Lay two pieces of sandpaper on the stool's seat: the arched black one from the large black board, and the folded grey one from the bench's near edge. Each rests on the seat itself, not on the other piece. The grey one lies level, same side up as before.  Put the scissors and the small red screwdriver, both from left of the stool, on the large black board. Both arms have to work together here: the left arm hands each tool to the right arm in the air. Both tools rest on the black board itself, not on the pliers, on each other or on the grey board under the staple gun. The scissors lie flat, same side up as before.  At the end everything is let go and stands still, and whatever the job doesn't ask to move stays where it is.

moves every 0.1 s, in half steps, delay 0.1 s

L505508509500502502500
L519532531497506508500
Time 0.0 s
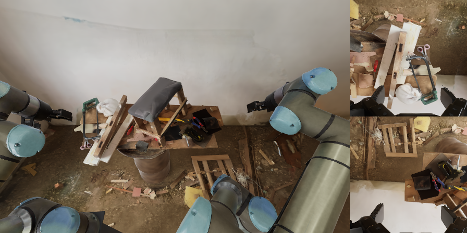C548 R600635379496587549400499494088 L373640371496590544400498495088

L543570563495514517500
L571610590491520529500
L597642604492528537500
L622666602495534546500
L642686587498542552500
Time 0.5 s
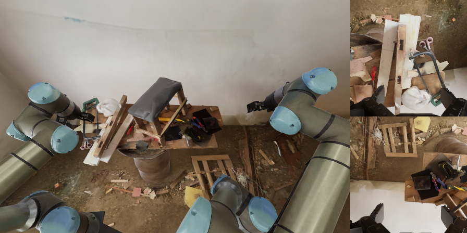C548 R600635379496587549400499494088 L390665390483589542404476513088

L656694563501546557500
L663694535507550560500
L659684506513554561500
L647666478519558560500
L630640459522558556500
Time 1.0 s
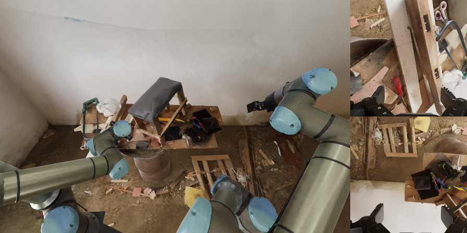C548 R600635379496587549400499494088 L423704398465575556432438540088

L611612448527556551500
L593584446527554545500
L577560445527550537500
L560538453524542528500
L542522462519530521500
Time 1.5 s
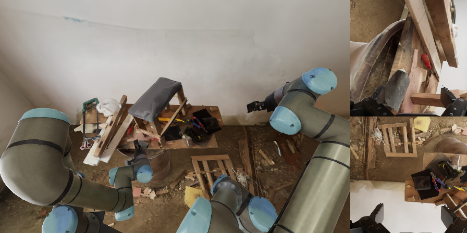C548 R600635379496587549400499494088 L446726387472548583479413544088

L524510477512518512500
L512504490505508505500
L502502498
hold
hold
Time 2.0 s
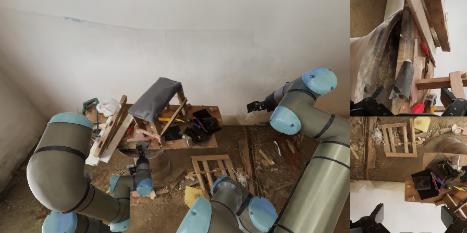C548 R600635379496587549400499494088 L450728383478540589490409539088

hold
hold
L500508498500500500485
L500518498500500500485
L500526498500500500469
L500526498500500500484
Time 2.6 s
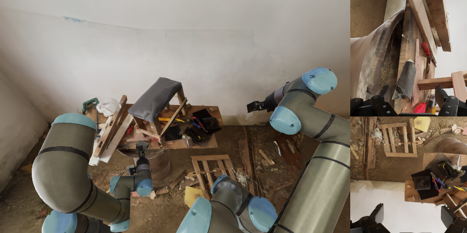C548 R600635379496587549400499494088 L450730382478540589490408539073

L497524506500500500476
L496524514500500500491
L492522523500500502491
L494518527
L495510519
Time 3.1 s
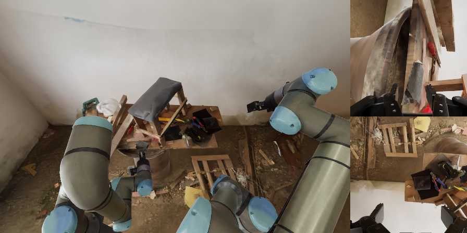C548 R600635379496587549400499494088 L449735385478540589491408539048

L495510519
L495510521
L495510519
L498508516
L498508516
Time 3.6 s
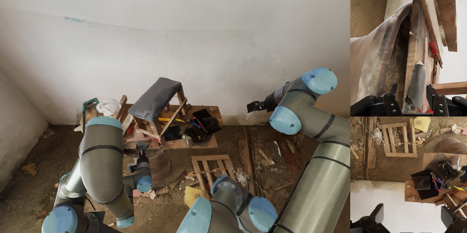C548 R600635379496587549400499494088 L448737389478540589491408539048

L495508517
L496506516
L499494506500500498490
L500484500500500498490
L501474494500500500480
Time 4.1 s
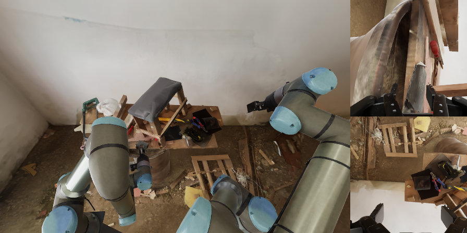C548 R600635379496587549400499494088 L447738392478540589491408539043

L503474494500500500489
L503478494500500500473
L503482496500500498483
L501480494500500500474
L501478494500500500489
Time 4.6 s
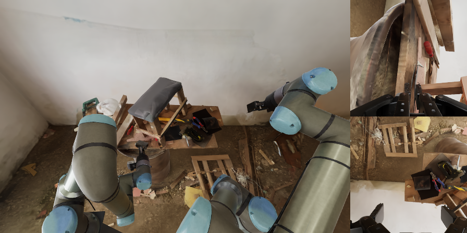C548 R600635379496587549400499494088 L448733391478540589491408539011

L500476488500496500491
L500476484500492498491
L501478482500492498491
L499484478500488498491
L496490473500484500491
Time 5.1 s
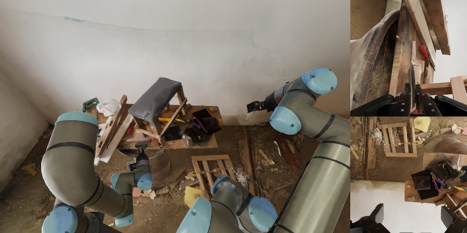C548 R600635379496587549400499494088 L447728388474540588489408539010

L495488469500480498491
L495490469500482498491
L495492477500486498491
L497490479500486498491
L495484479498484500491
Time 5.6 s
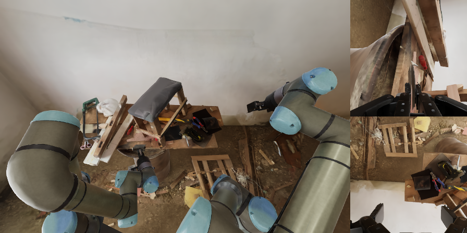C548 R600635379496587549400499494088 L446726382463540584484408537010

L496478473500482498491
L496480473500482498491
L496482475500484498491
L497478481498486500491
L498472488500488500491
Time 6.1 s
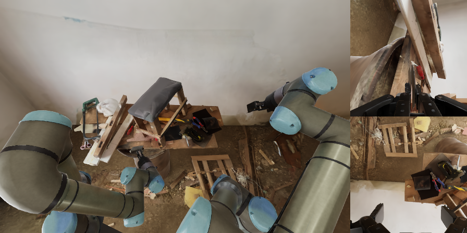C548 R600635379496587549400499494088 L444722376452540578479409535010

L500468490500490498491
L498468490500490498491
L497472491500492498491
L501484496
L500494498
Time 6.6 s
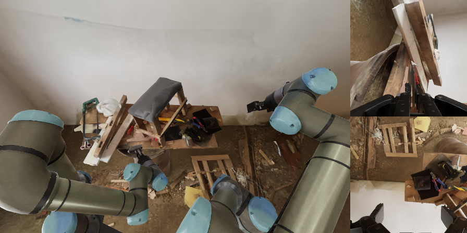C548 R600635379496587549400499494088 L444716374447540575477408533010

hold
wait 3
L506490503498498500491
L517458511498494500491
L531412521496490497491
L534364528495486495491
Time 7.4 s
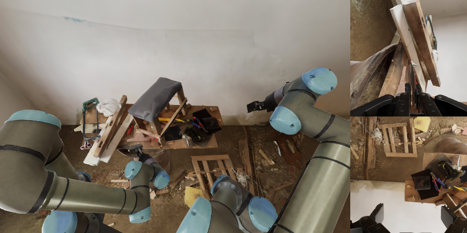C548 R600635379496587549400499494088 L446711375445541573476409533010

L525326532493482493491
L503298533493482493491
L479290529493482493491
L460302522493484495491
L455338513495486495491
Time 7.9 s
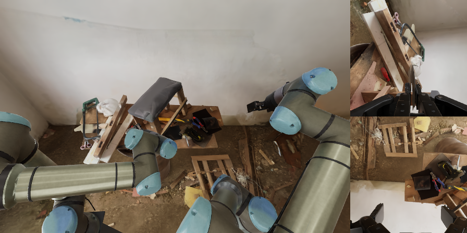C548 R600635379496587549400499494088 L448670382439547563467412534010

L465394507496492497491
L482452501
L494488501
hold
hold
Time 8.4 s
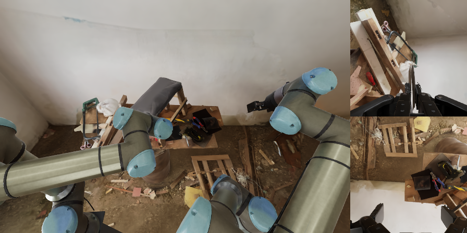C548 R600635379496587549400499494088 L442652383436550559464413534010

hold
L511496510
L540486541
L578474583500500498491
L604470625
L609472657
L601482671
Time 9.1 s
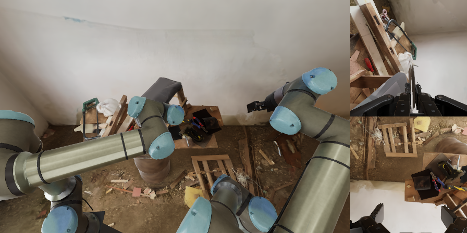C548 R600635379496587549400499494088 L456648399437550559463414534010

L581492668
L559500643
L534504596
L514504543
L502502510
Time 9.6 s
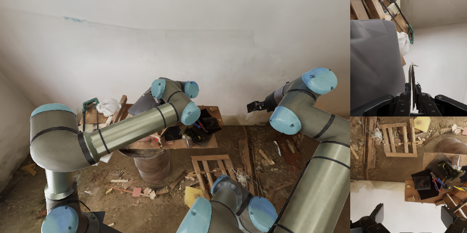C548 R600635379496587549400499494088 L471646430437550559463414534010

hold
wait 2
L500512502
L499524504
L500526502
L498528502
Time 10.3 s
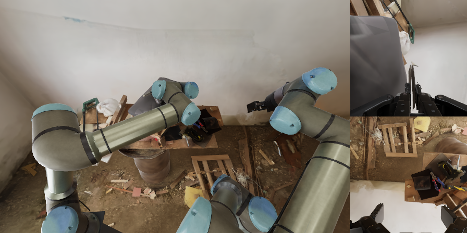C548 R600635379496587549400499494088 L471649431437550559463414534010

L498530502
L498524502
L500518500500500502514
L502516498500500502506
L504520499500500502517
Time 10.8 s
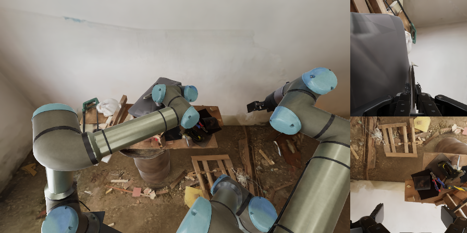C548 R600635379496587549400499494088 L470653431437550559463413534014

L505518497500500500507
L512510490500500500511
L519504481
L521498481
L523498481
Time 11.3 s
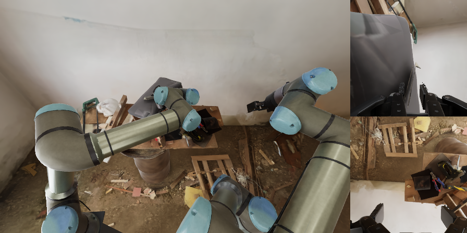C548 R600635379496587549400499494088 L473655429436550559464413534027

L523496479
L524496477
L517488482500500500511
L514480488500500500511
L514474490500500500511
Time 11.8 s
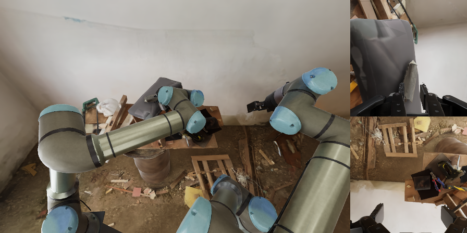C548 R600635379496587549400499494088 L477653425436550559464413534032

L514474490
L512472490
L509478491
L509478493500500500510
L509476493500500500510
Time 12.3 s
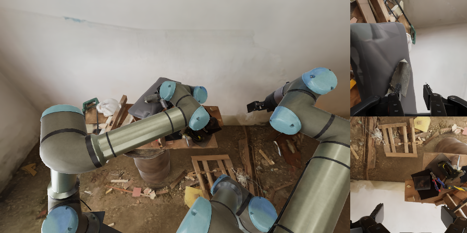C548 R600635379496587549400499494088 L479647423436550559464413534039

L509470493500500500509
L507470493
L507476495
L505488497
hold
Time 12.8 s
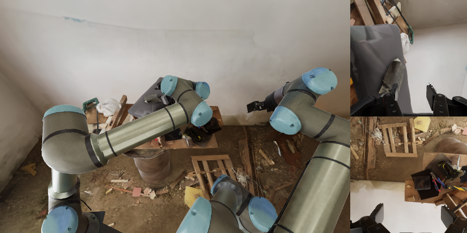C548 R600635379496587549400499494088 L480641422436550559464413534048

hold
hold
L494504499498498498500
L475510502497496495500
L444518506493494491500
L414524507490490486500
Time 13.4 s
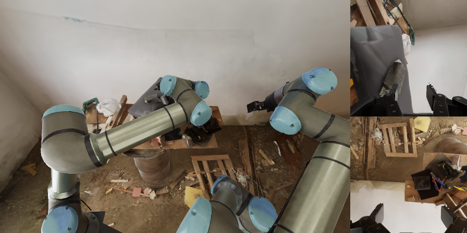C548 R600635379496587549400499494088 L477643422437552557461415535048

L392532507485488481500
L374540505483488477500
L361548499484490471500
L354554490485490467500
L353556483487492466500
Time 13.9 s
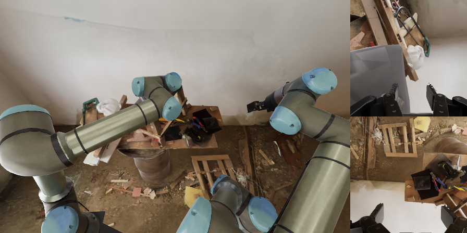C548 R600635379496587549400499494088 L452651423442568545445427540048

L354558475489496466500
L359556470493500465500
L366554463495504465500
L379548459501506466500
L392544455505506470500
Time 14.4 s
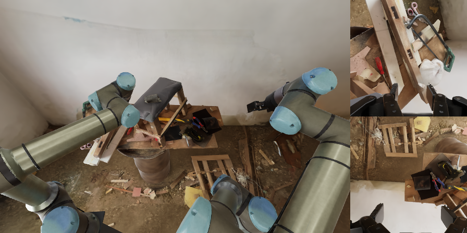C548 R600635379496587549400499494088 L420665416463584540427448544048

L406538455506506473500
L419532459508508477500
L437524464509508481500
L454518471508506487500
L472510482505504493500
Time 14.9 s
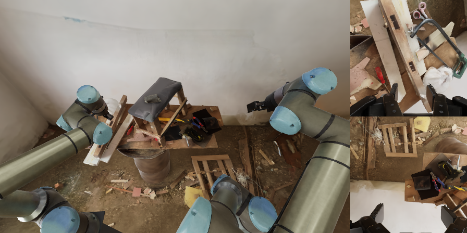C548 R600635379496587549400499494088 L401673407482587546420460545048

L487504492
L496500497
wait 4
R501502504
R507506517497498504500
R514514539493496507500
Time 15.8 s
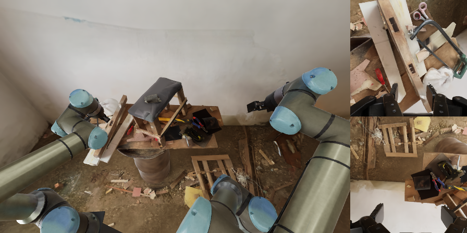C548 R600636380496587549400499494088 L399673405485587547420461546048

R519524562488494510500
R522536582486492512500
R523552599482490513500
R521572615479488515500
R513592625477488515500
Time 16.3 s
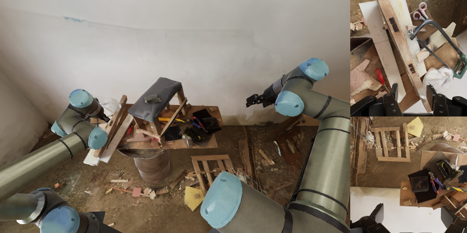C548 R604644396486591539401489489088 L399673405485587547420461546048

R506614632475488516500
R493634635473488516500
R484652631474486514500
R471668625474486512500
R461676611474488512500
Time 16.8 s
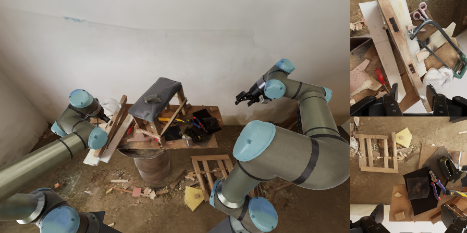C548 R604672426472594518405475483088 L399673405485587547420461546048

R451678596474488510500
R448672577476490508500
R448658561479490507500
R455636544483492505500
R463602529488494502500
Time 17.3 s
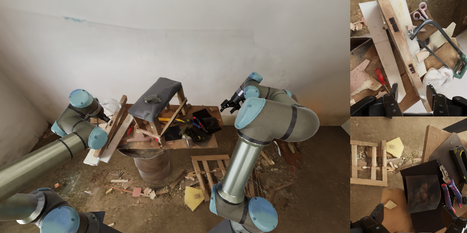C548 R593711445464593497409464481088 L399673405485587547420461546048

R475564516492496501500
R489528508
R498508502
hold
hold
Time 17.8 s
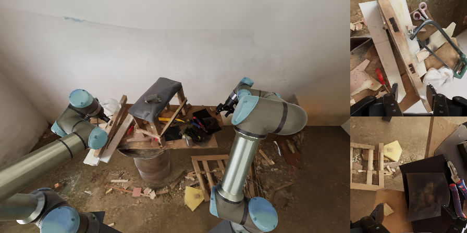C548 R589722448463593492409462480088 L399673405485587547420461546048

hold
R496510499500500500485
R494518499500500500485
R490526498500500500471
R490526498500500500484
R490528498500502500471
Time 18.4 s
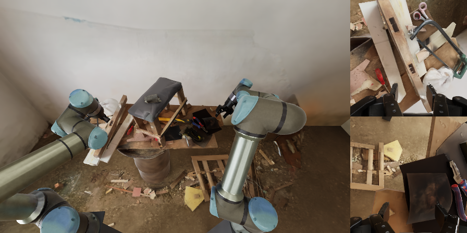C548 R588724447463593492409463480066 L399673405485587547420461546048

R490528496500502500484
R488530496500500500474
R486530496500500502484
R490522498500500502489
R492518499
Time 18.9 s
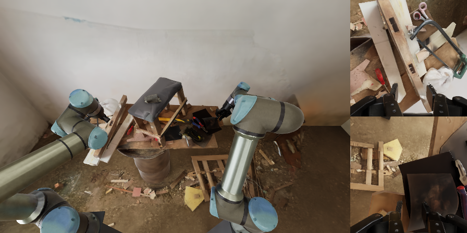C548 R586730447463593493409462481033 L399673405485587547420461546048

R494516499
R494514497498500500468
R496506497498500500468
R498502500500500500468
R500500502500500500483
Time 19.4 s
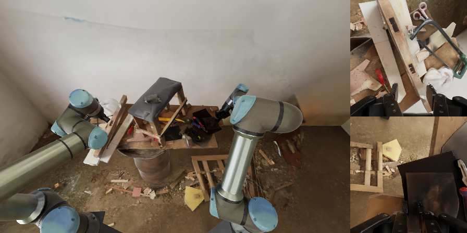C548 R585733446463593492409462481014 L399673405485587547420461546048

R500500502500500500489
R500500500500500500489
R500502500500500500489
hold
hold
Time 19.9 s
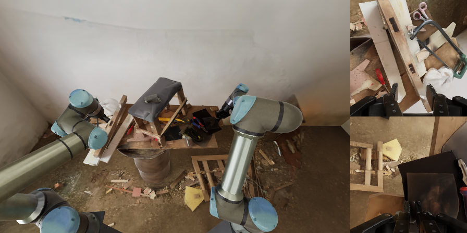C548 R585733447463593492409462481012 L399673405485587547420461546048

hold
hold
R500488502
R500476500
R500466500
R500462500
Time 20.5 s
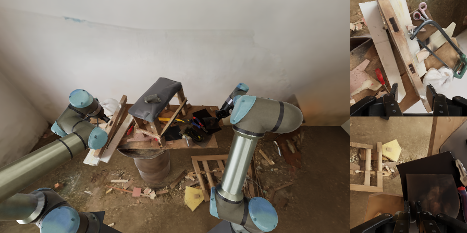C548 R585731447463592492409462481012 L399673405485587547420461546048

R500472502
R500474500
R500472500
R500464500
R500462500
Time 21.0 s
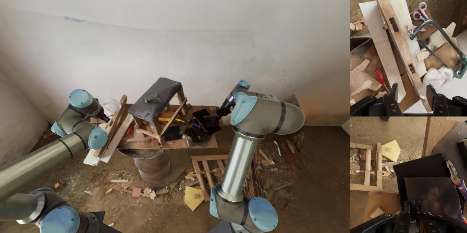C548 R585724447463592492409462481011 L399673405485587547420461546048

R500474500
R500484500
R500496500
hold
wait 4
R496494501
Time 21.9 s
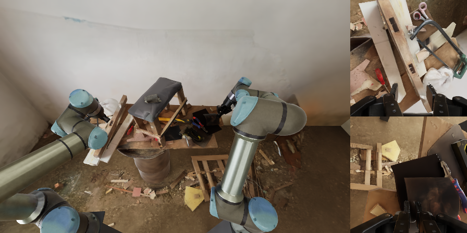C548 R585720447463593492409462481011 L399673405485587547420461546048

R485482506500506498490
R470460512501512496490
R453438519501518494490
R438420521501522494490
R424404521499526494490
R412390517501530496490
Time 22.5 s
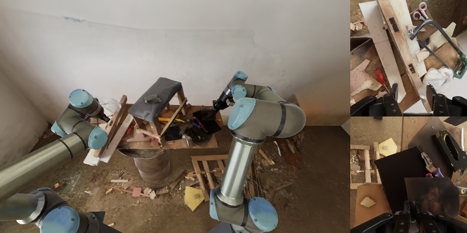C548 R575709450466594496407465492011 L399673405485587547420461546048

R403380511501534496490
R396374504502536498490
R391368497502536498490
R392368489502536500490
R394370481502536502490
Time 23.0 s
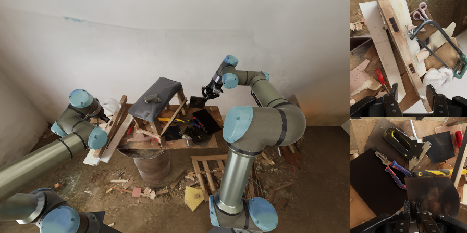C548 R552681451468595506407467517011 L399673405485587547420461546048

R401378475501534504490
R410386470503530507490
R422400470501526506490
R436416472501522506490
R451438478501516504490
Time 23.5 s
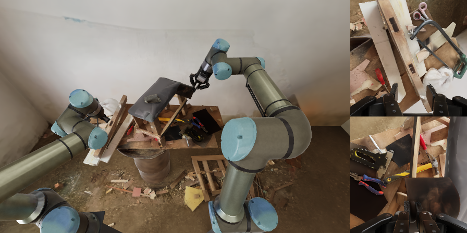C548 R530653444467593516416463540011 L399673405485587547420461546048

R470462485502510502490
R487482494
R498494500
hold
hold
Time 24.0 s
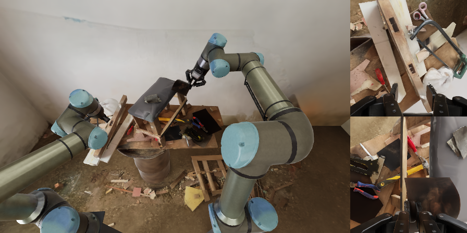C548 R526648443467593518418462544011 L399673405485587547420461546048

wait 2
R488500510
R452498535
R405498562
R366502578
R351508576
R361514559
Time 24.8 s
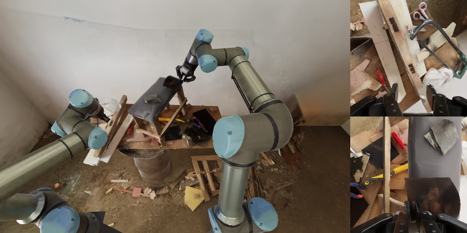C548 R509648454467593518418462543011 L399673405485587547420461546048

R401514537
R453510515
R487506504
hold
hold
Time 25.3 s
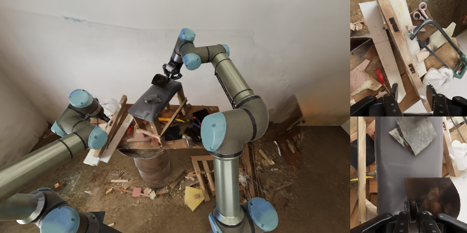C548 R493650460467593518418462543011 L399673405485587547420461546048

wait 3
R498514500
R498524500
R500526498
R500520498
R500518498
R500518500
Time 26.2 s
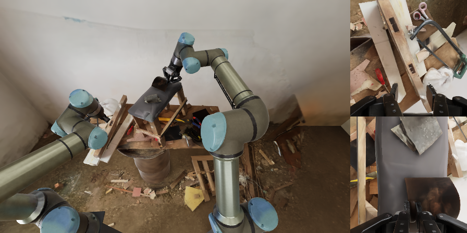C548 R493655460467593518418463544011 L399673405485587547420461546048

R500514500
R500506500500500500521
R500500500500500500521
R500496498500500500521
R500496500500500500512
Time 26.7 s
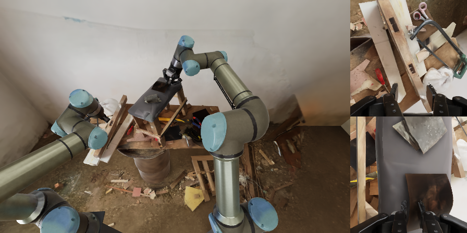C548 R493658460467593517418463544026 L399673405485587547420461546048

hold
hold
hold
hold
hold
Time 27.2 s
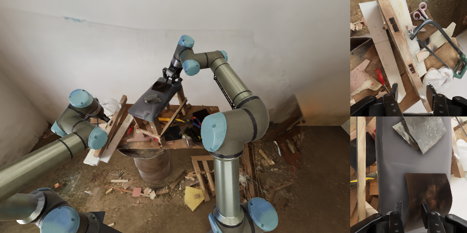C548 R493657460467593517418463544032 L399673405485587547420461546048

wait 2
R504490499500500500508
R509478495500500500508
R511470494500500500508
R513468494
R511468496502500500508
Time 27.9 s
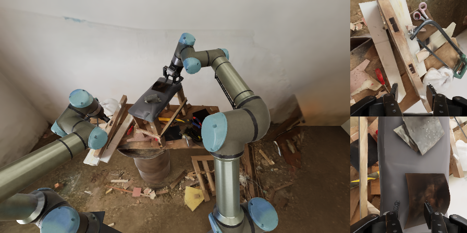C548 R494654459467593517418463544040 L399673405485587547420461546048

R513466496502500500508
R513464494502500500508
R513468494
R507480497
R502490500
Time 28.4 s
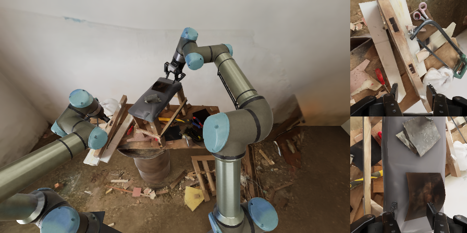C548 R497648458467593518418463544048 L399673405485587547420461546048

hold
hold
hold
L495508503498500498500
L481530507495498495500
L460564512492498489500
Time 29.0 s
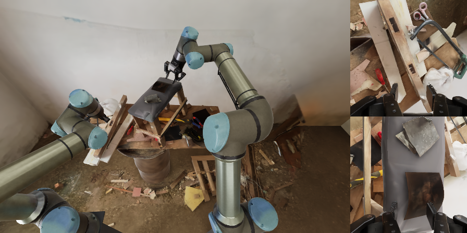C548 R497647458467593518418462544048 L398674406485587547420462546048

L437594515489498480500
L417614513488500474500
L399626509491500468500
L385628496497502465500
L377622483504502464500
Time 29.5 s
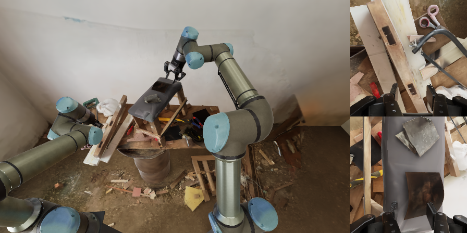C548 R497647458467593518418462544048 L381697408502591540414481547048

L373608468509502465500
L377594455515500466500
L385574444521500471500
L400558438524500475500
L420540439523500481500
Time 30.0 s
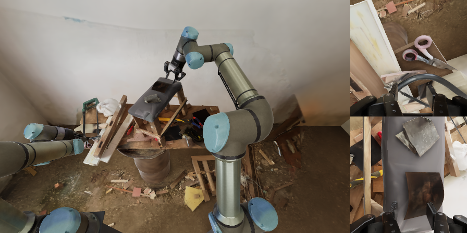C548 R497647458467593518418462544048 L354718400526583550412499547048

L443526449520500487500
L467514467513500494500
L486506486507500497500
L497504495
hold
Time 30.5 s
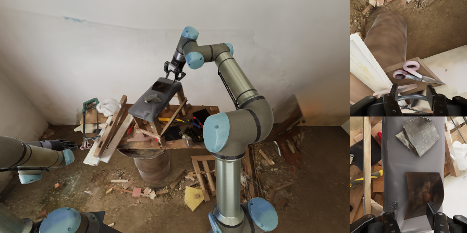C548 R497647458467593518418462544048 L344723391532574559412500547048

hold
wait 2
L501512504
L503522507
L507532509
L505528509
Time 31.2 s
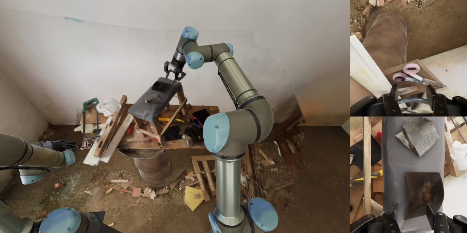C548 R497647458467593518418462544048 L344726392532574559412500547048

L505528509
L505528509
L506530511
L504530511
L503528509
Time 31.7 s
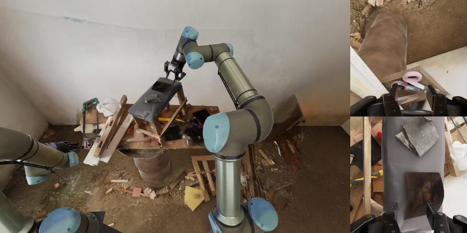C548 R497647458467593518418462544048 L345732394532574559412500547048

L503526509
L503520507
L503512505
L502508502
L501508504
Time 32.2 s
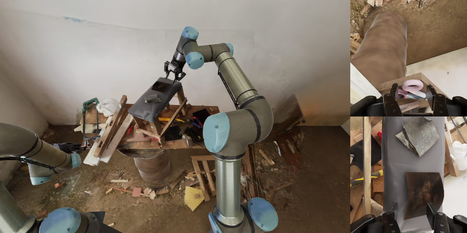C548 R497647458467593518418462544048 L346737395532574559412500547048

L502508502498498500460
L500504502500498502460
L500500500500500502460
L500498500500500500464
L502500500500500500464
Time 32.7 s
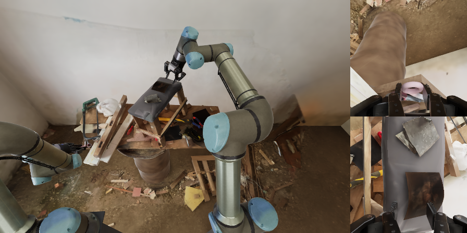C548 R497647458467593518418462544048 L346738395531575559412500547037

L500498502500500500464
hold
hold
hold
hold
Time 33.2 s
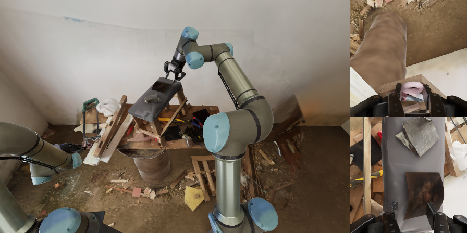C548 R497647458467593518418462544048 L346738395531575559412500547037

hold
L500496500
L496492489
L491490478
L488492474
L489486480
L491480482
L493474483
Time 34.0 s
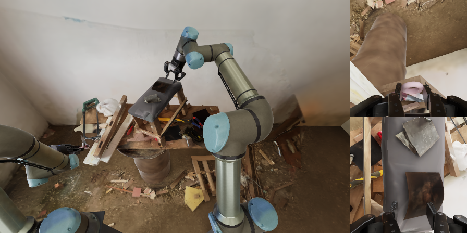C548 R497647458467593518418462544048 L344735391531575559412500547037

L493474481
L493474483
L494484489
L497482493
L497478493
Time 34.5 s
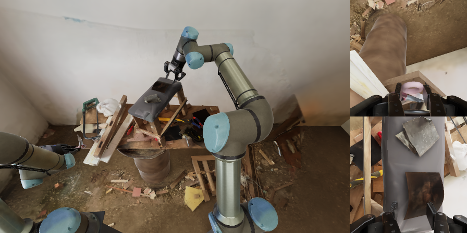C548 R497647458467593518418462544048 L342730388531575559412500547037

L497466493
L497468493
L499468496
L497470495
L497468495
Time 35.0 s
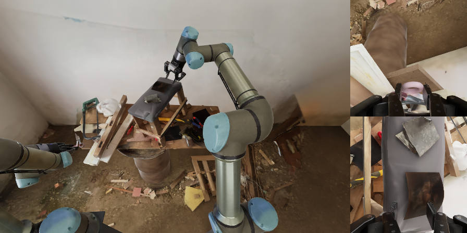C548 R497647458467593518418462544048 L342722387531575559412500547037

L497468495
L497466495
L497476495
L498488498
hold
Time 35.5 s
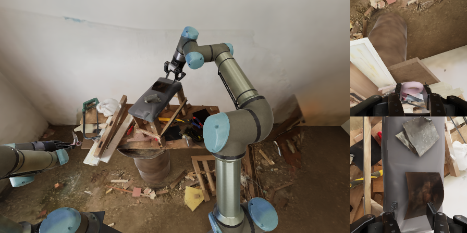C548 R497647458467593518418462544048 L341716385531575559412500547037

hold
hold
L511494506500504500490
L542476517500512500490
L591450528502524500490
L638422534502538500490
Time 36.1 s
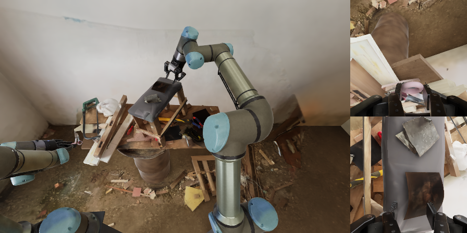C548 R497647458467593518418462544048 L346714387534575557414500551037

L680402528502548500490
L713384511502558500490
L738374480504564501490
L743366445504568499490
L737364405504570499490
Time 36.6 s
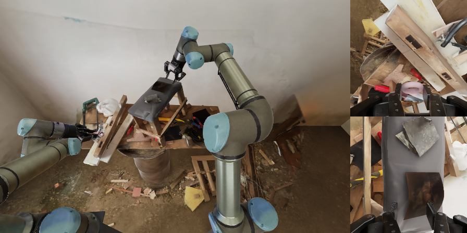C548 R497647458467593518418462544048 L396687387557574537447499585037

L716370372504568499490
L690378345504568499490
L649394335502562498490
L612410339502556498490
L577428358502546498490
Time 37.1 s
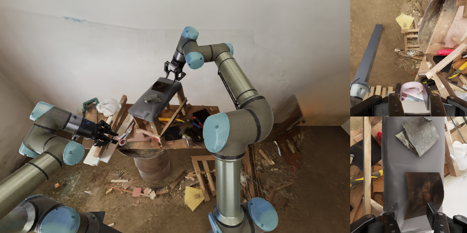C548 R497647458467593518418462544048 L434663358569572509491497600037

L548448386502536498490
L525468429500522498490
L509488467500510500490
L503496494
hold
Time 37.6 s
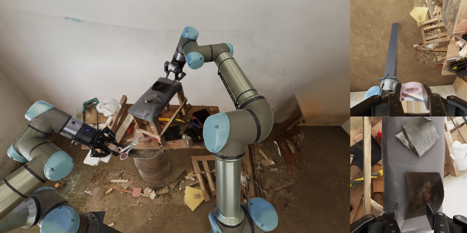C548 R497647458467593518418462544048 L443654338570572494512496599037

hold
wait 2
R470500457492498501500
R400498347473498502500
R327496196449496502500
R366496257460498500500
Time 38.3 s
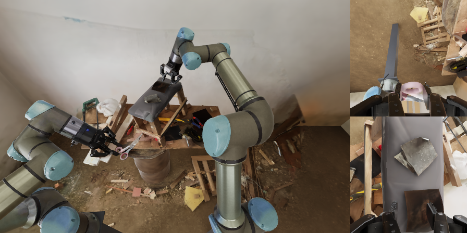C548 R487647442466594508418466546048 L443654339569572494512496599037

R379494200452498495500
R404494153448500486500
R420494192453498487500
R465492254464500484500
R487496334476500488500
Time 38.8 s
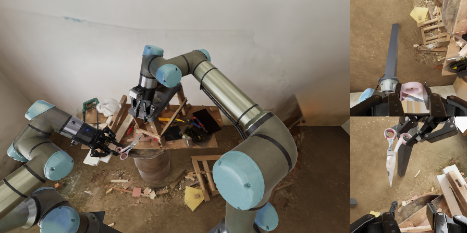C548 R462645372473592472416492554048 L443654339569572494512496599037

R489496359481500491500
R499498467
hold
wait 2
R495526491501500496500
R486570474502500490500
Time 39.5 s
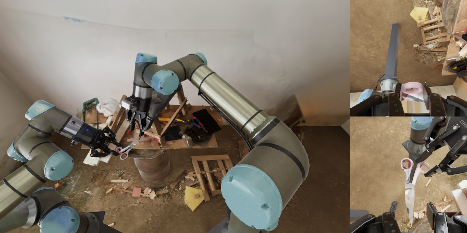C548 R461644354477591465416500554048 L443654339569572494512496599037

R483590463502500488500
R490560474501500494500
R497520491
hold
hold
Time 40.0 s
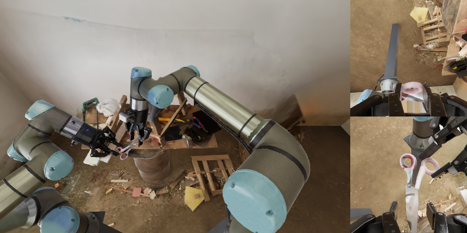C548 R459656350481592466416503554048 L443654339569572494512496599037

hold
R500500500500500500460
R500500500500500500460
R500500500500500500460
R500500500500500500468
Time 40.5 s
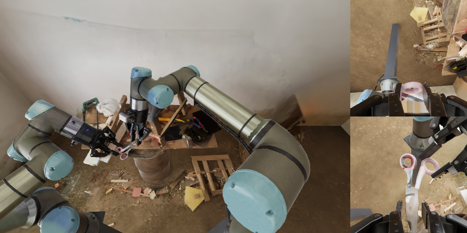C548 R459656350481592466416503554027 L443654339569572494512496599037

R500500500500500500480
R500500500500500500480
R500500500500500500480
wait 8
L500500500500500500520
L500500500500500500520
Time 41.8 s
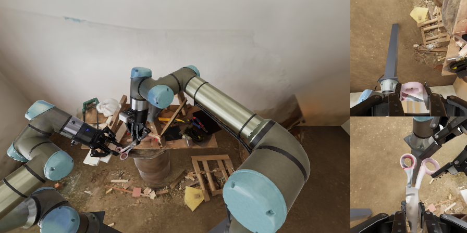C548 R459656350481592466416503554020 L443654339569572494512496599037

L500500500500500500520
L498500500500500500513
hold
hold
hold
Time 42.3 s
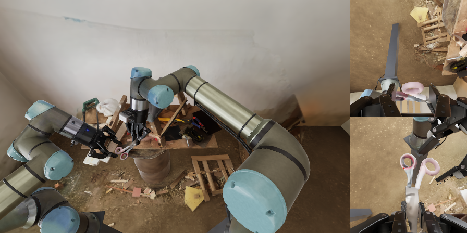C548 R459656350481592466416503554020 L443654338569572494512496599056

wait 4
L492492501
L484484500
L478476501
L478476499
L482480499
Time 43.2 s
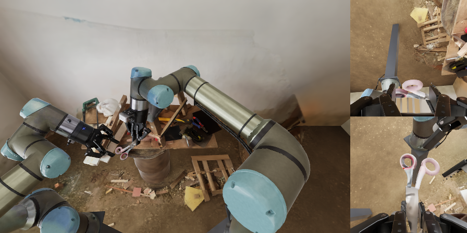C548 R459656350481592466416503554020 L440651339569572494512496599056

L482482497500500500492
L483480495500500500492
L479476493500500500492
L479476491
L483482493
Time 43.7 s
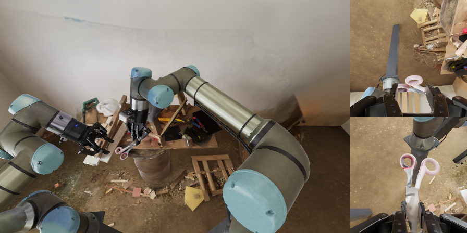C548 R459656350481592466416503554020 L435646338569572494512496599048

L490490496
L498496500
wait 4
R505504509
R519516531502494500490
R543534565504488501490
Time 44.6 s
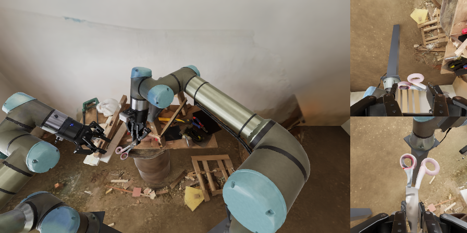C548 R459656351481592466416503554020 L434644337569572494512496599048

R568554594504482499490
R590566613502478498490
R609574622502474500490
R624576625500472502490
R634578618500472502490
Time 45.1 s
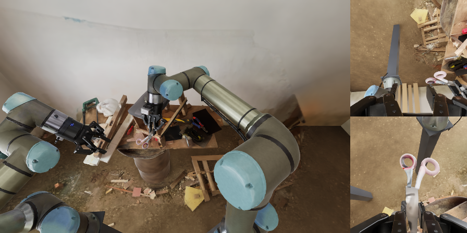C548 R481670376487593466407501538020 L434644337569572494512496599048

R635574606498472502490
R630568589495474503490
R617556571495476503490
R592544549495482503490
R558530529498488502490
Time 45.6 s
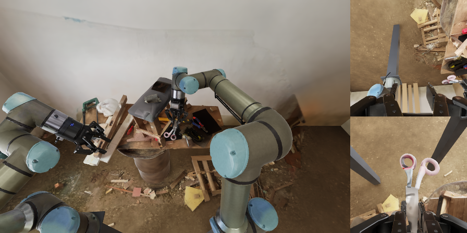C548 R506683395492592462402500520020 L434644337569572494512496599048

R524514512
R506506503
hold
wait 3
R507506509
R525516534500492500490
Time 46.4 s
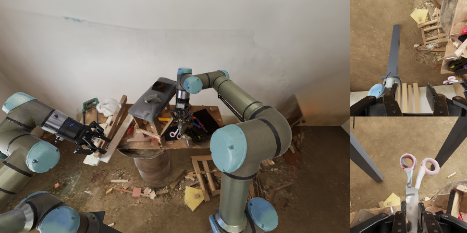C548 R512686397492592461401499517020 L434644337569572494512496599048

R551534573502482502490
R580550608506472503490
R607566630506466503490
R632578642504462503490
R650588645502460502490
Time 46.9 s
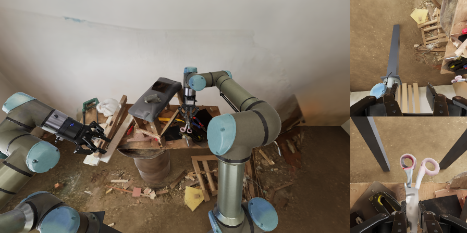C548 R528696417498592462400497499020 L434644337569572494512496599048

R661592636500458502490
R663592622500460502490
R656586603497462504490
R639576582495468503490
R610558560496474501490
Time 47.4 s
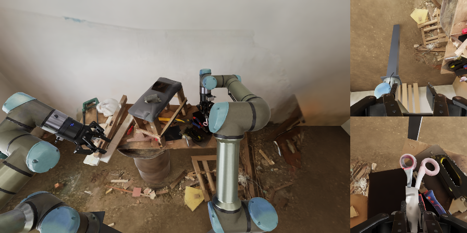C548 R563717445508592462405495468020 L434644337569572494512496599048

R571538535498484500490
R532516515500494500490
R507504505
hold
hold
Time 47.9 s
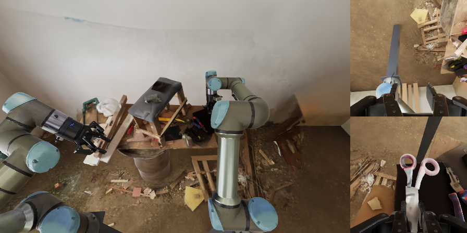C548 R575723451511592462409494460020 L434644337569572494512496599048

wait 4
R500512500
R500524500
R500534500
R500524498
R500524498
R500526498
R500534500
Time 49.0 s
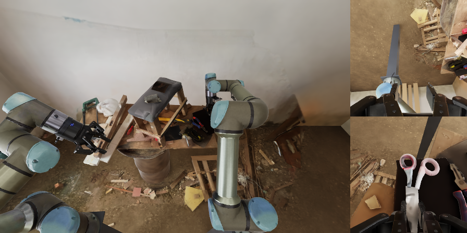C548 R575729451511592462409494460020 L434644337569572494512496599048

R500522500
R500516498
R500512498
R500514498
R500514500
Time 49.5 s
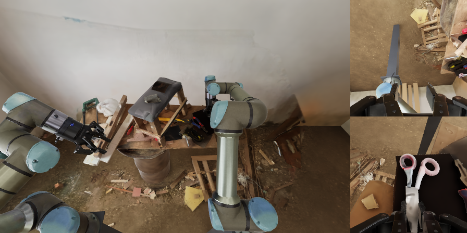C548 R575733452511592462409494460020 L434644337569572494512496599048

R500508498500500500519
R500506498500500500519
R500502498500500500519
R500500500500500500512
hold
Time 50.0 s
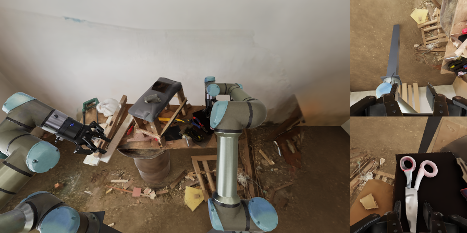C548 R575735451511592462409494460039 L434644337569572494512496599048

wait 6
R500486500
R500474500
R502464500
R502464502
R502470502
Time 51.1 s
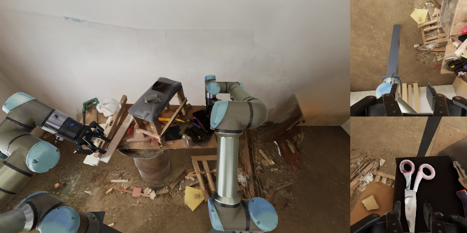C548 R575730451511592461409494460039 L434644337569572494512496599048

R500468502500500500511
R500466500500500500511
R500462502500500500511
R500464502
R500468502
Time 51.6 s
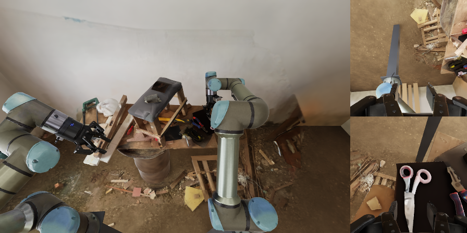C548 R575724451511591461409494460050 L434644337569572494512496599048

R500480500
R500490500
R500498502
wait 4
L499504504
L502512516500496502500
L505526535499490504500
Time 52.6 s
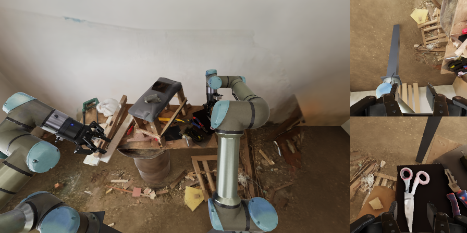C548 R575721451511592461409494460050 L434644337569572495512496599048

L508540556499484508500
L507552572498482510500
L509564586498478512500
L509576599498474514500
L508588606498468514500
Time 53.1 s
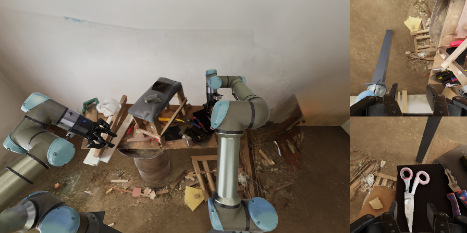C548 R575721451511592461409494460050 L435655352564576503498497600048

L505596612498464514500
L503602614498460512500
L501608613498458512500
L495610611500456510500
L492612606503454509500
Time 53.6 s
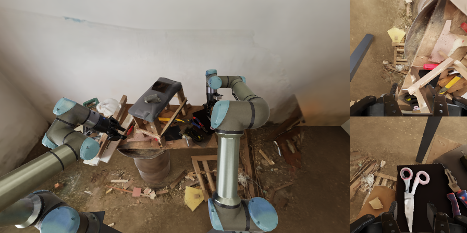C548 R575721451511592461409494460050 L436678378553583520469497595048

L486610601503452507500
L482610592505452505500
L475604581506452501500
L471600570508452499500
L468590562507452497500
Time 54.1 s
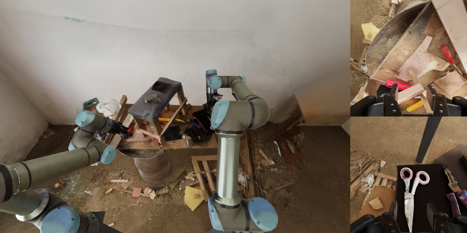C548 R575721451511592461409494460050 L432702400538583540436492577048

L466582551509454497500
L463574543509456495500
L463564533509460493500
L464554525507464491500
L465544517507468493500
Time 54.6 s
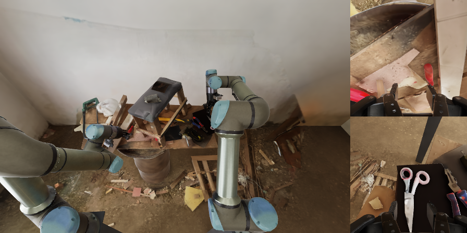C548 R575721451511592461409494460050 L424719410524579557414491550048

L470536512507474493500
L474528508507478495500
L481520505505484495500
L487512504504490499500
L494506501
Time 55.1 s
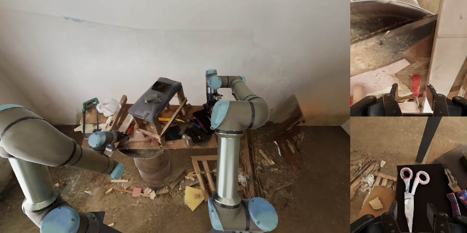C548 R575721451511592461409494460050 L419726413517575564406493533048

hold
hold
hold
hold
L503510507500496500482
L504520513500494500482
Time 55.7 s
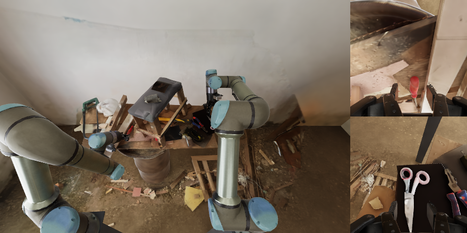C548 R575721451511592461409494460050 L418727413516574565405492531048

L506518513500494500483
L504518515500496500500
L506520515500494498500
L502518512
L502514512
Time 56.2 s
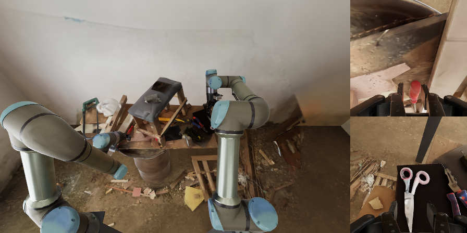C548 R575721451511592461409494460050 L419732416513574566404493527030

L502514514
L503518521
L501516520
L501510522
L503506523
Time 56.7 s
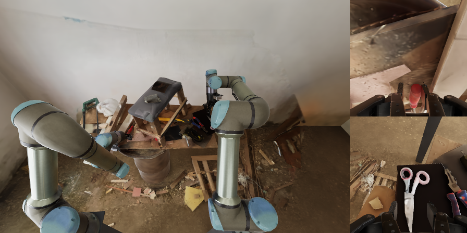C548 R575721451511592461409494460050 L420735419513574566404493527030

L504502525
L505502523
L505502523
L505502523
L504500515500500500470
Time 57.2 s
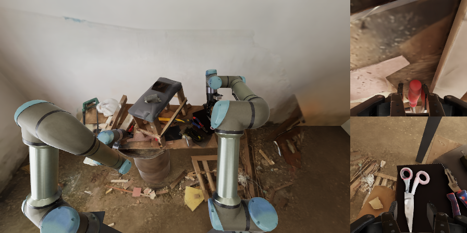C548 R575721451511592461409494460050 L421736424513574566404493527030

L501500506500500500470
L500500500500500502471
L500500500500500500480
L500500500500500500480
L500500500500502500480
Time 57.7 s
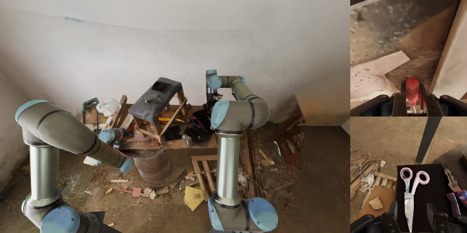C548 R575721451511592461409494460050 L421736426513574566404493527021

hold
hold
hold
hold
L500490500
L498478498
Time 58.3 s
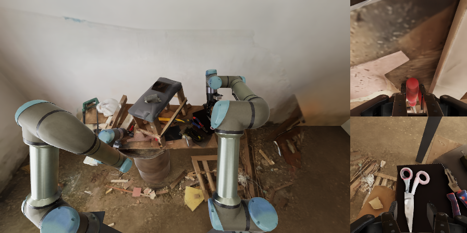C548 R575721451511592461409494460050 L421736426513574566404493527021

L499468492
L498468488
L500474488
L498474486
L497476481
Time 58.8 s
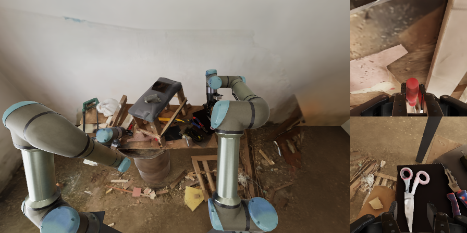C548 R575721451511592461409494460050 L420730424513574566404493527021

L497474479
L498484488
L501492496
hold
hold
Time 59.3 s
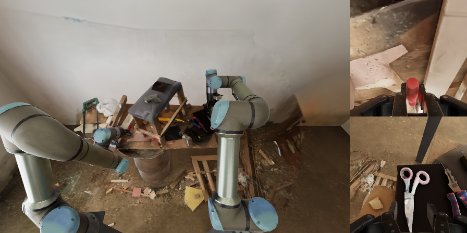C548 R575721451511592461409494460050 L420727421513574566404493527021

L502496498
L509484491498498500490
L517470480496498499490
L525452467494498499490
L529442456492498499490
L531432442490496498490
L527428431490496500490
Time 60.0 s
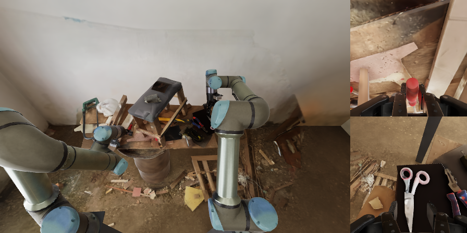C548 R575721451511592461409494460050 L424718415512577563404494526021

L520426420490496500490
L513426413492496501490
L505432406492496501490
L495438402491496503490
L484448404493496503490
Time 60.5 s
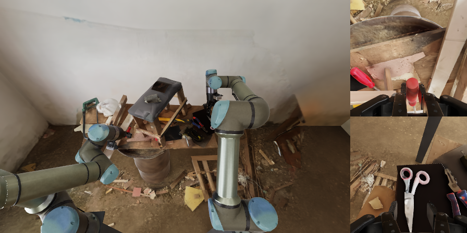C548 R575721451511592461409494460050 L428702395510582557403495523021

L478456410493496503490
L470468416495496503490
L467474424495496503490
L467484436
L471488449498498502490
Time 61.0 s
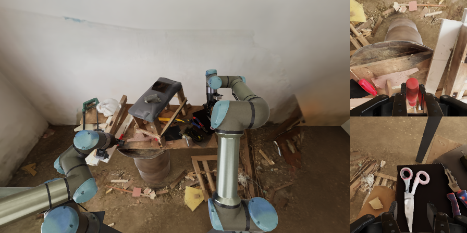C548 R575721451511592461409494460050 L422694376505585553402494520021

L477494464
L487496480500498502490
L493500491
hold
hold
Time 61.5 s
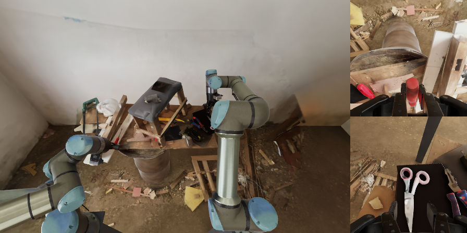C548 R575721451511592461409494460050 L418693370504585553402493519021

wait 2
L508500499
L531502495
L564502490498502502490
L598502481
L624502469500504502490
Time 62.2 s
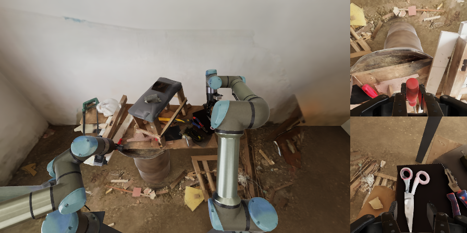C548 R575721451511592461409494460050 L425693368504585552402492519021

L645504454504504503490
L660502436506506503490
L664502418508506501490
L665500400510508498490
L655500388513510496490
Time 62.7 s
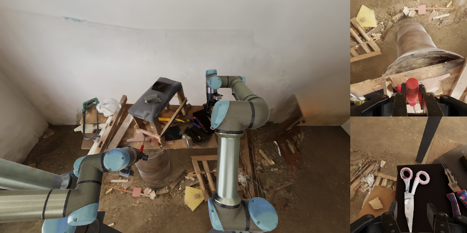C548 R575721451511592461409494460050 L459694355505583555403490523021

L642498382513510494490
L621498383513510494490
L597498394511510494490
L572498412509508493490
L543498444505506495490
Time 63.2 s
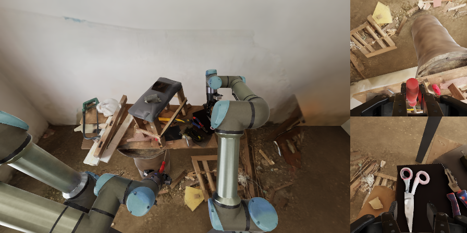C548 R575721451511592461409494460050 L487694329513577562405492530021

L518498474
L505500495
hold
hold
hold
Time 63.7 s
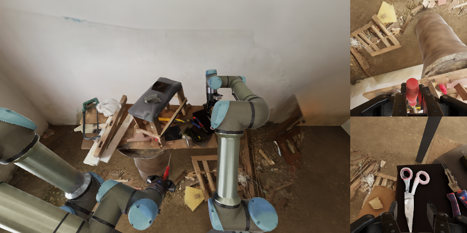C548 R575721451511592461409494460050 L491694324515576563405493531021

hold
R493494495502502500500
R466482483502506498500
R429464463507510497500
R390444440509516497500
R363430416510520498500
R343422391510526498500
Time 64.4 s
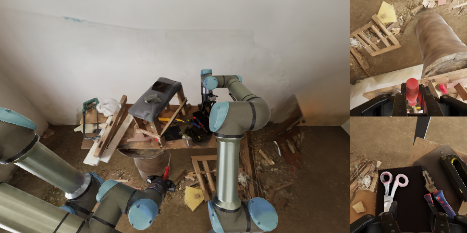C548 R561715444510593464406497466050 L491694324515576563405493531021

R333418365510528498500
R330418340510532498500
R336418319509532497500
R348426302506534499500
R366434293504534501500
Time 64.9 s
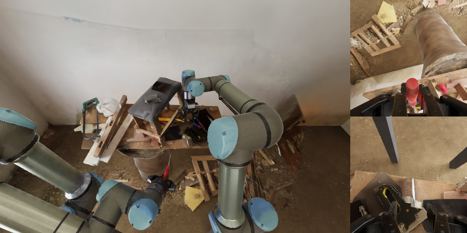C548 R523697409504595469401500489050 L491694324515576563405493531021

R387444290504532501500
R409454294502530500500
R430466309500528500500
R449474330500524502500
R465482357500520502500
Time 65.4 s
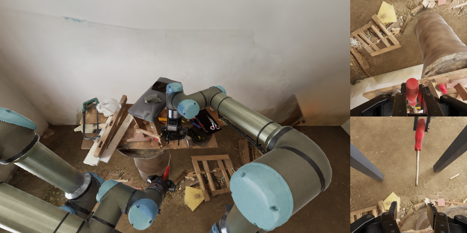C548 R501686363496595470401500514050 L491694324515576563405493531021

R478488391498514502500
R490494434498510500500
R496496473
R499498494
hold
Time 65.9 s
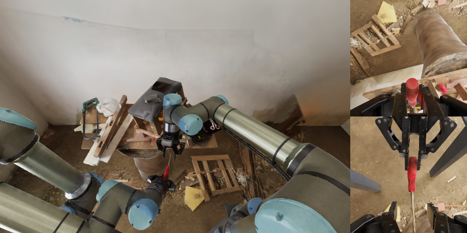C548 R497684345493595470403500522050 L491694324515576563405493531021

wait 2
R497526495500498500500
R494576485500492500500
R493600477498490500500
R497566483500494500500
R499520494
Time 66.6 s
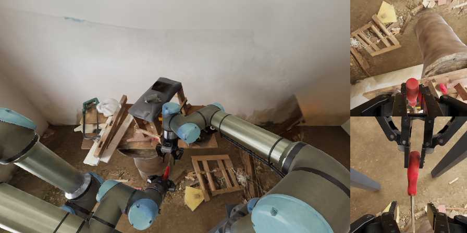C548 R496696343494595469402500518050 L491694324515576563405493531021

hold
hold
hold
R500502498498500500460
R500502498498500500460
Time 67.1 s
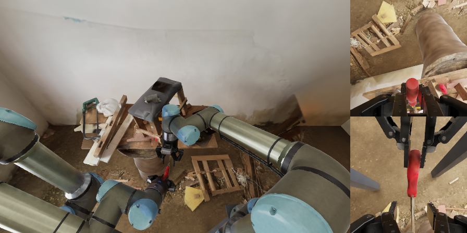C548 R496697342494595470402500518050 L491694324515576563405493531021

R500502500500500500460
R500500502500500500466
R500500502500500500481
R500500500500500500491
R500500500500500500495
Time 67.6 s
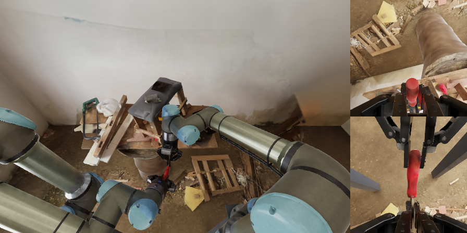C548 R496697342494595469402500518006 L491694324515576563405493531021

R500500500500500500495
R502500500500500500495
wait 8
L498500500500500500520
L498500500500500500520
L498500500500500500520
L500500500500500500511
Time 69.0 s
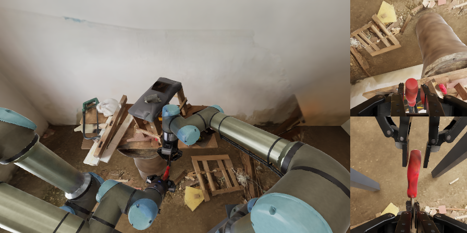C548 R496697342494595469402500518006 L491694325515576563405493531035

hold
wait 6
L499492492
L497482483
L497478481
L497476481
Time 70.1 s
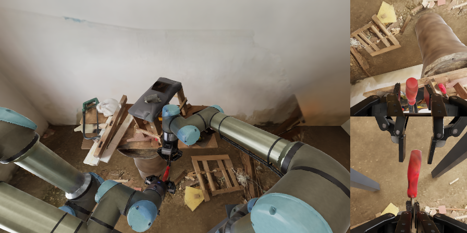C548 R496697342494595469402500518006 L491692323515576563405493531041

L497478481
L495474477
L495476477
L497482483
L497482483500500500508
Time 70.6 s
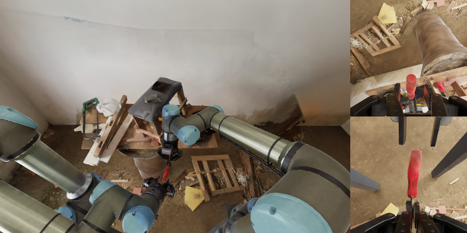C548 R496697342494595469402500518006 L489687318515576563405493531041

L495482481500500500508
L497478479500500500507
L498488488
L501494496
hold
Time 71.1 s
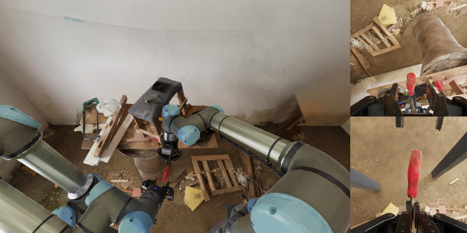C548 R496697342494595469402500518006 L489684315515576563405493531048

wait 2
R498500510
R500498536502494500495
R502498579504488503495
R510500621504482503495
R518506657504478503495
R532510687506474503495
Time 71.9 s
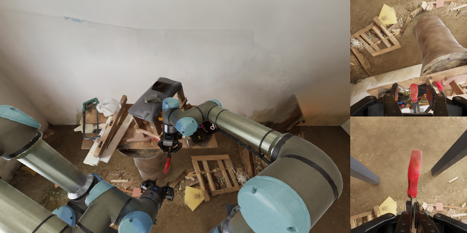C548 R497697357495595471401498510006 L489684315515576563405493531048

R548518710506470503495
R567526723506468503495
R586538728504466501495
R607546727502466500495
R624556716500466500495
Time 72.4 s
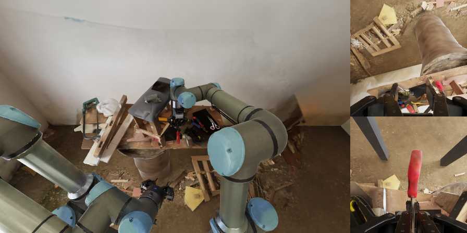C548 R510702406500597474401496485006 L489684315515576563405493531048

R637560701498466500495
R642564680498468502495
R642564658498470502495
R634562628498474502495
R616554601496478499495
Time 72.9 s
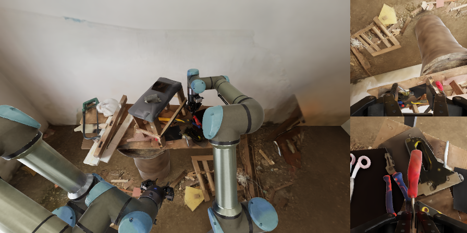C548 R544717450506596474409495459006 L489684315515576563405493531048

R590542571496484499495
R558526543498490500495
R528514516
R509506505
hold
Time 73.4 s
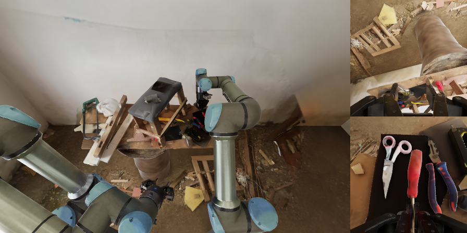C548 R556723460509596473413494452006 L489684315515576563405493531048

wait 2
R502514500
R502524500
R500534498
R500524498
R500526498
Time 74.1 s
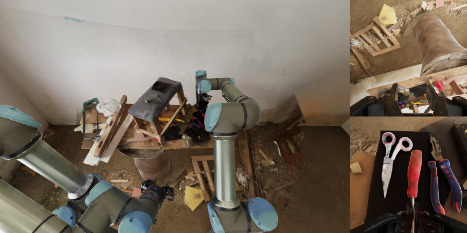C548 R556727460509596473412495452006 L489684315515576563405493531048

R500528498
R500534498
R500526498
R500520500
R500516498
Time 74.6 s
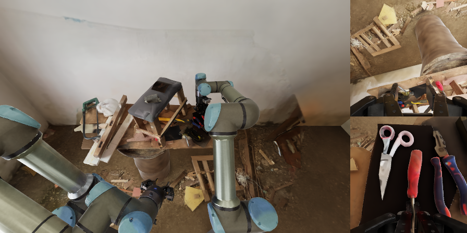C548 R556732460509596473412495452006 L489684315515576563405493531048

R500514498
R500510498500500500519
R500504500500500500519
R500502500500500500519
R500502500500500500509
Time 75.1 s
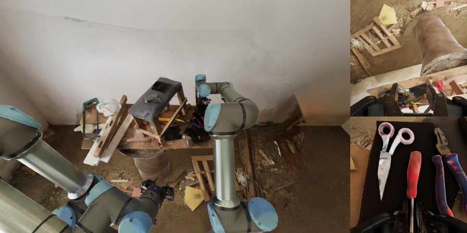C548 R556734460509596474412495452020 L489684315515576563405493531048

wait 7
R500488500
R500476500
R500464500
R500464502
R500464502500500500516
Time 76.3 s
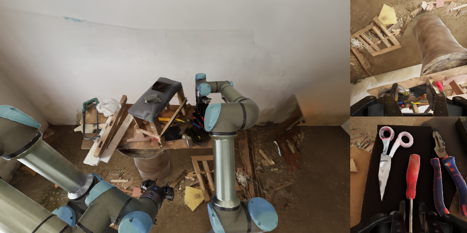C548 R556731459509596473412494452024 L489684315515576563405493531048

R500464502500500500516
R499460504500500500515
R500460502
R500460502
R500468502
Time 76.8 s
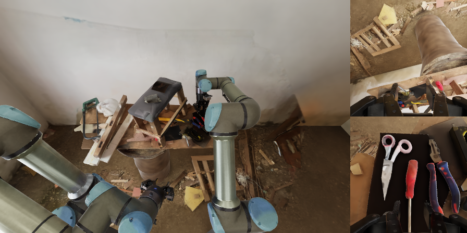C548 R556724459509596472412494452040 L489684315515576563405493531048

R500468502502500500511
R500466502502500500511
R500460502502500500510
R499464504
R500476502
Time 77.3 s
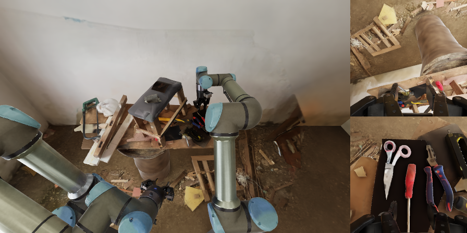C548 R556718459509596473412494452051 L489684315515576563405493531048

R500488502
R500494502
R500494502
R500494502
R500494502
R500496500
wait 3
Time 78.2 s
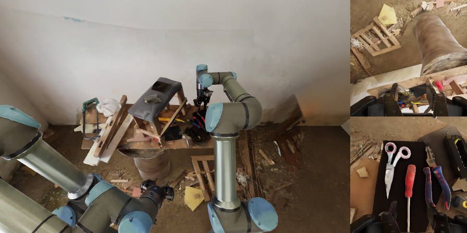C548 R556715460509596473412494452050 L489684315515576563405493531048

hold
hold
hold
hold
hold
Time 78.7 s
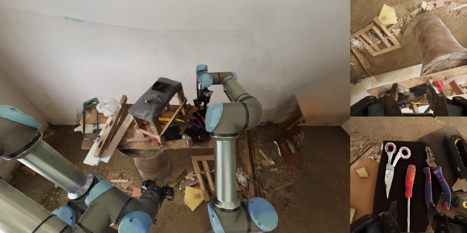C548 R556715460509596473412494452050 L489684315515576563405493531048

hold
hold
hold
hold
hold
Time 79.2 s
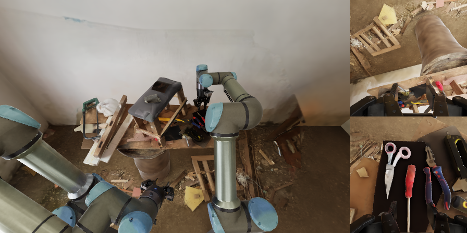C548 R556715460509596473412494452050 L489684315515576563405493531048

hold
hold
hold
hold
hold
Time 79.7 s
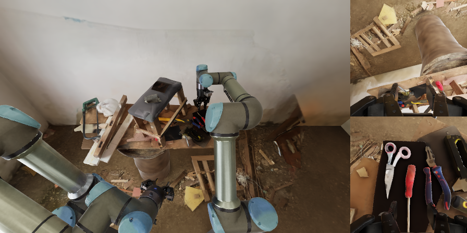C548 R556715460509596473412494452050 L489684315515576563405493531048

done
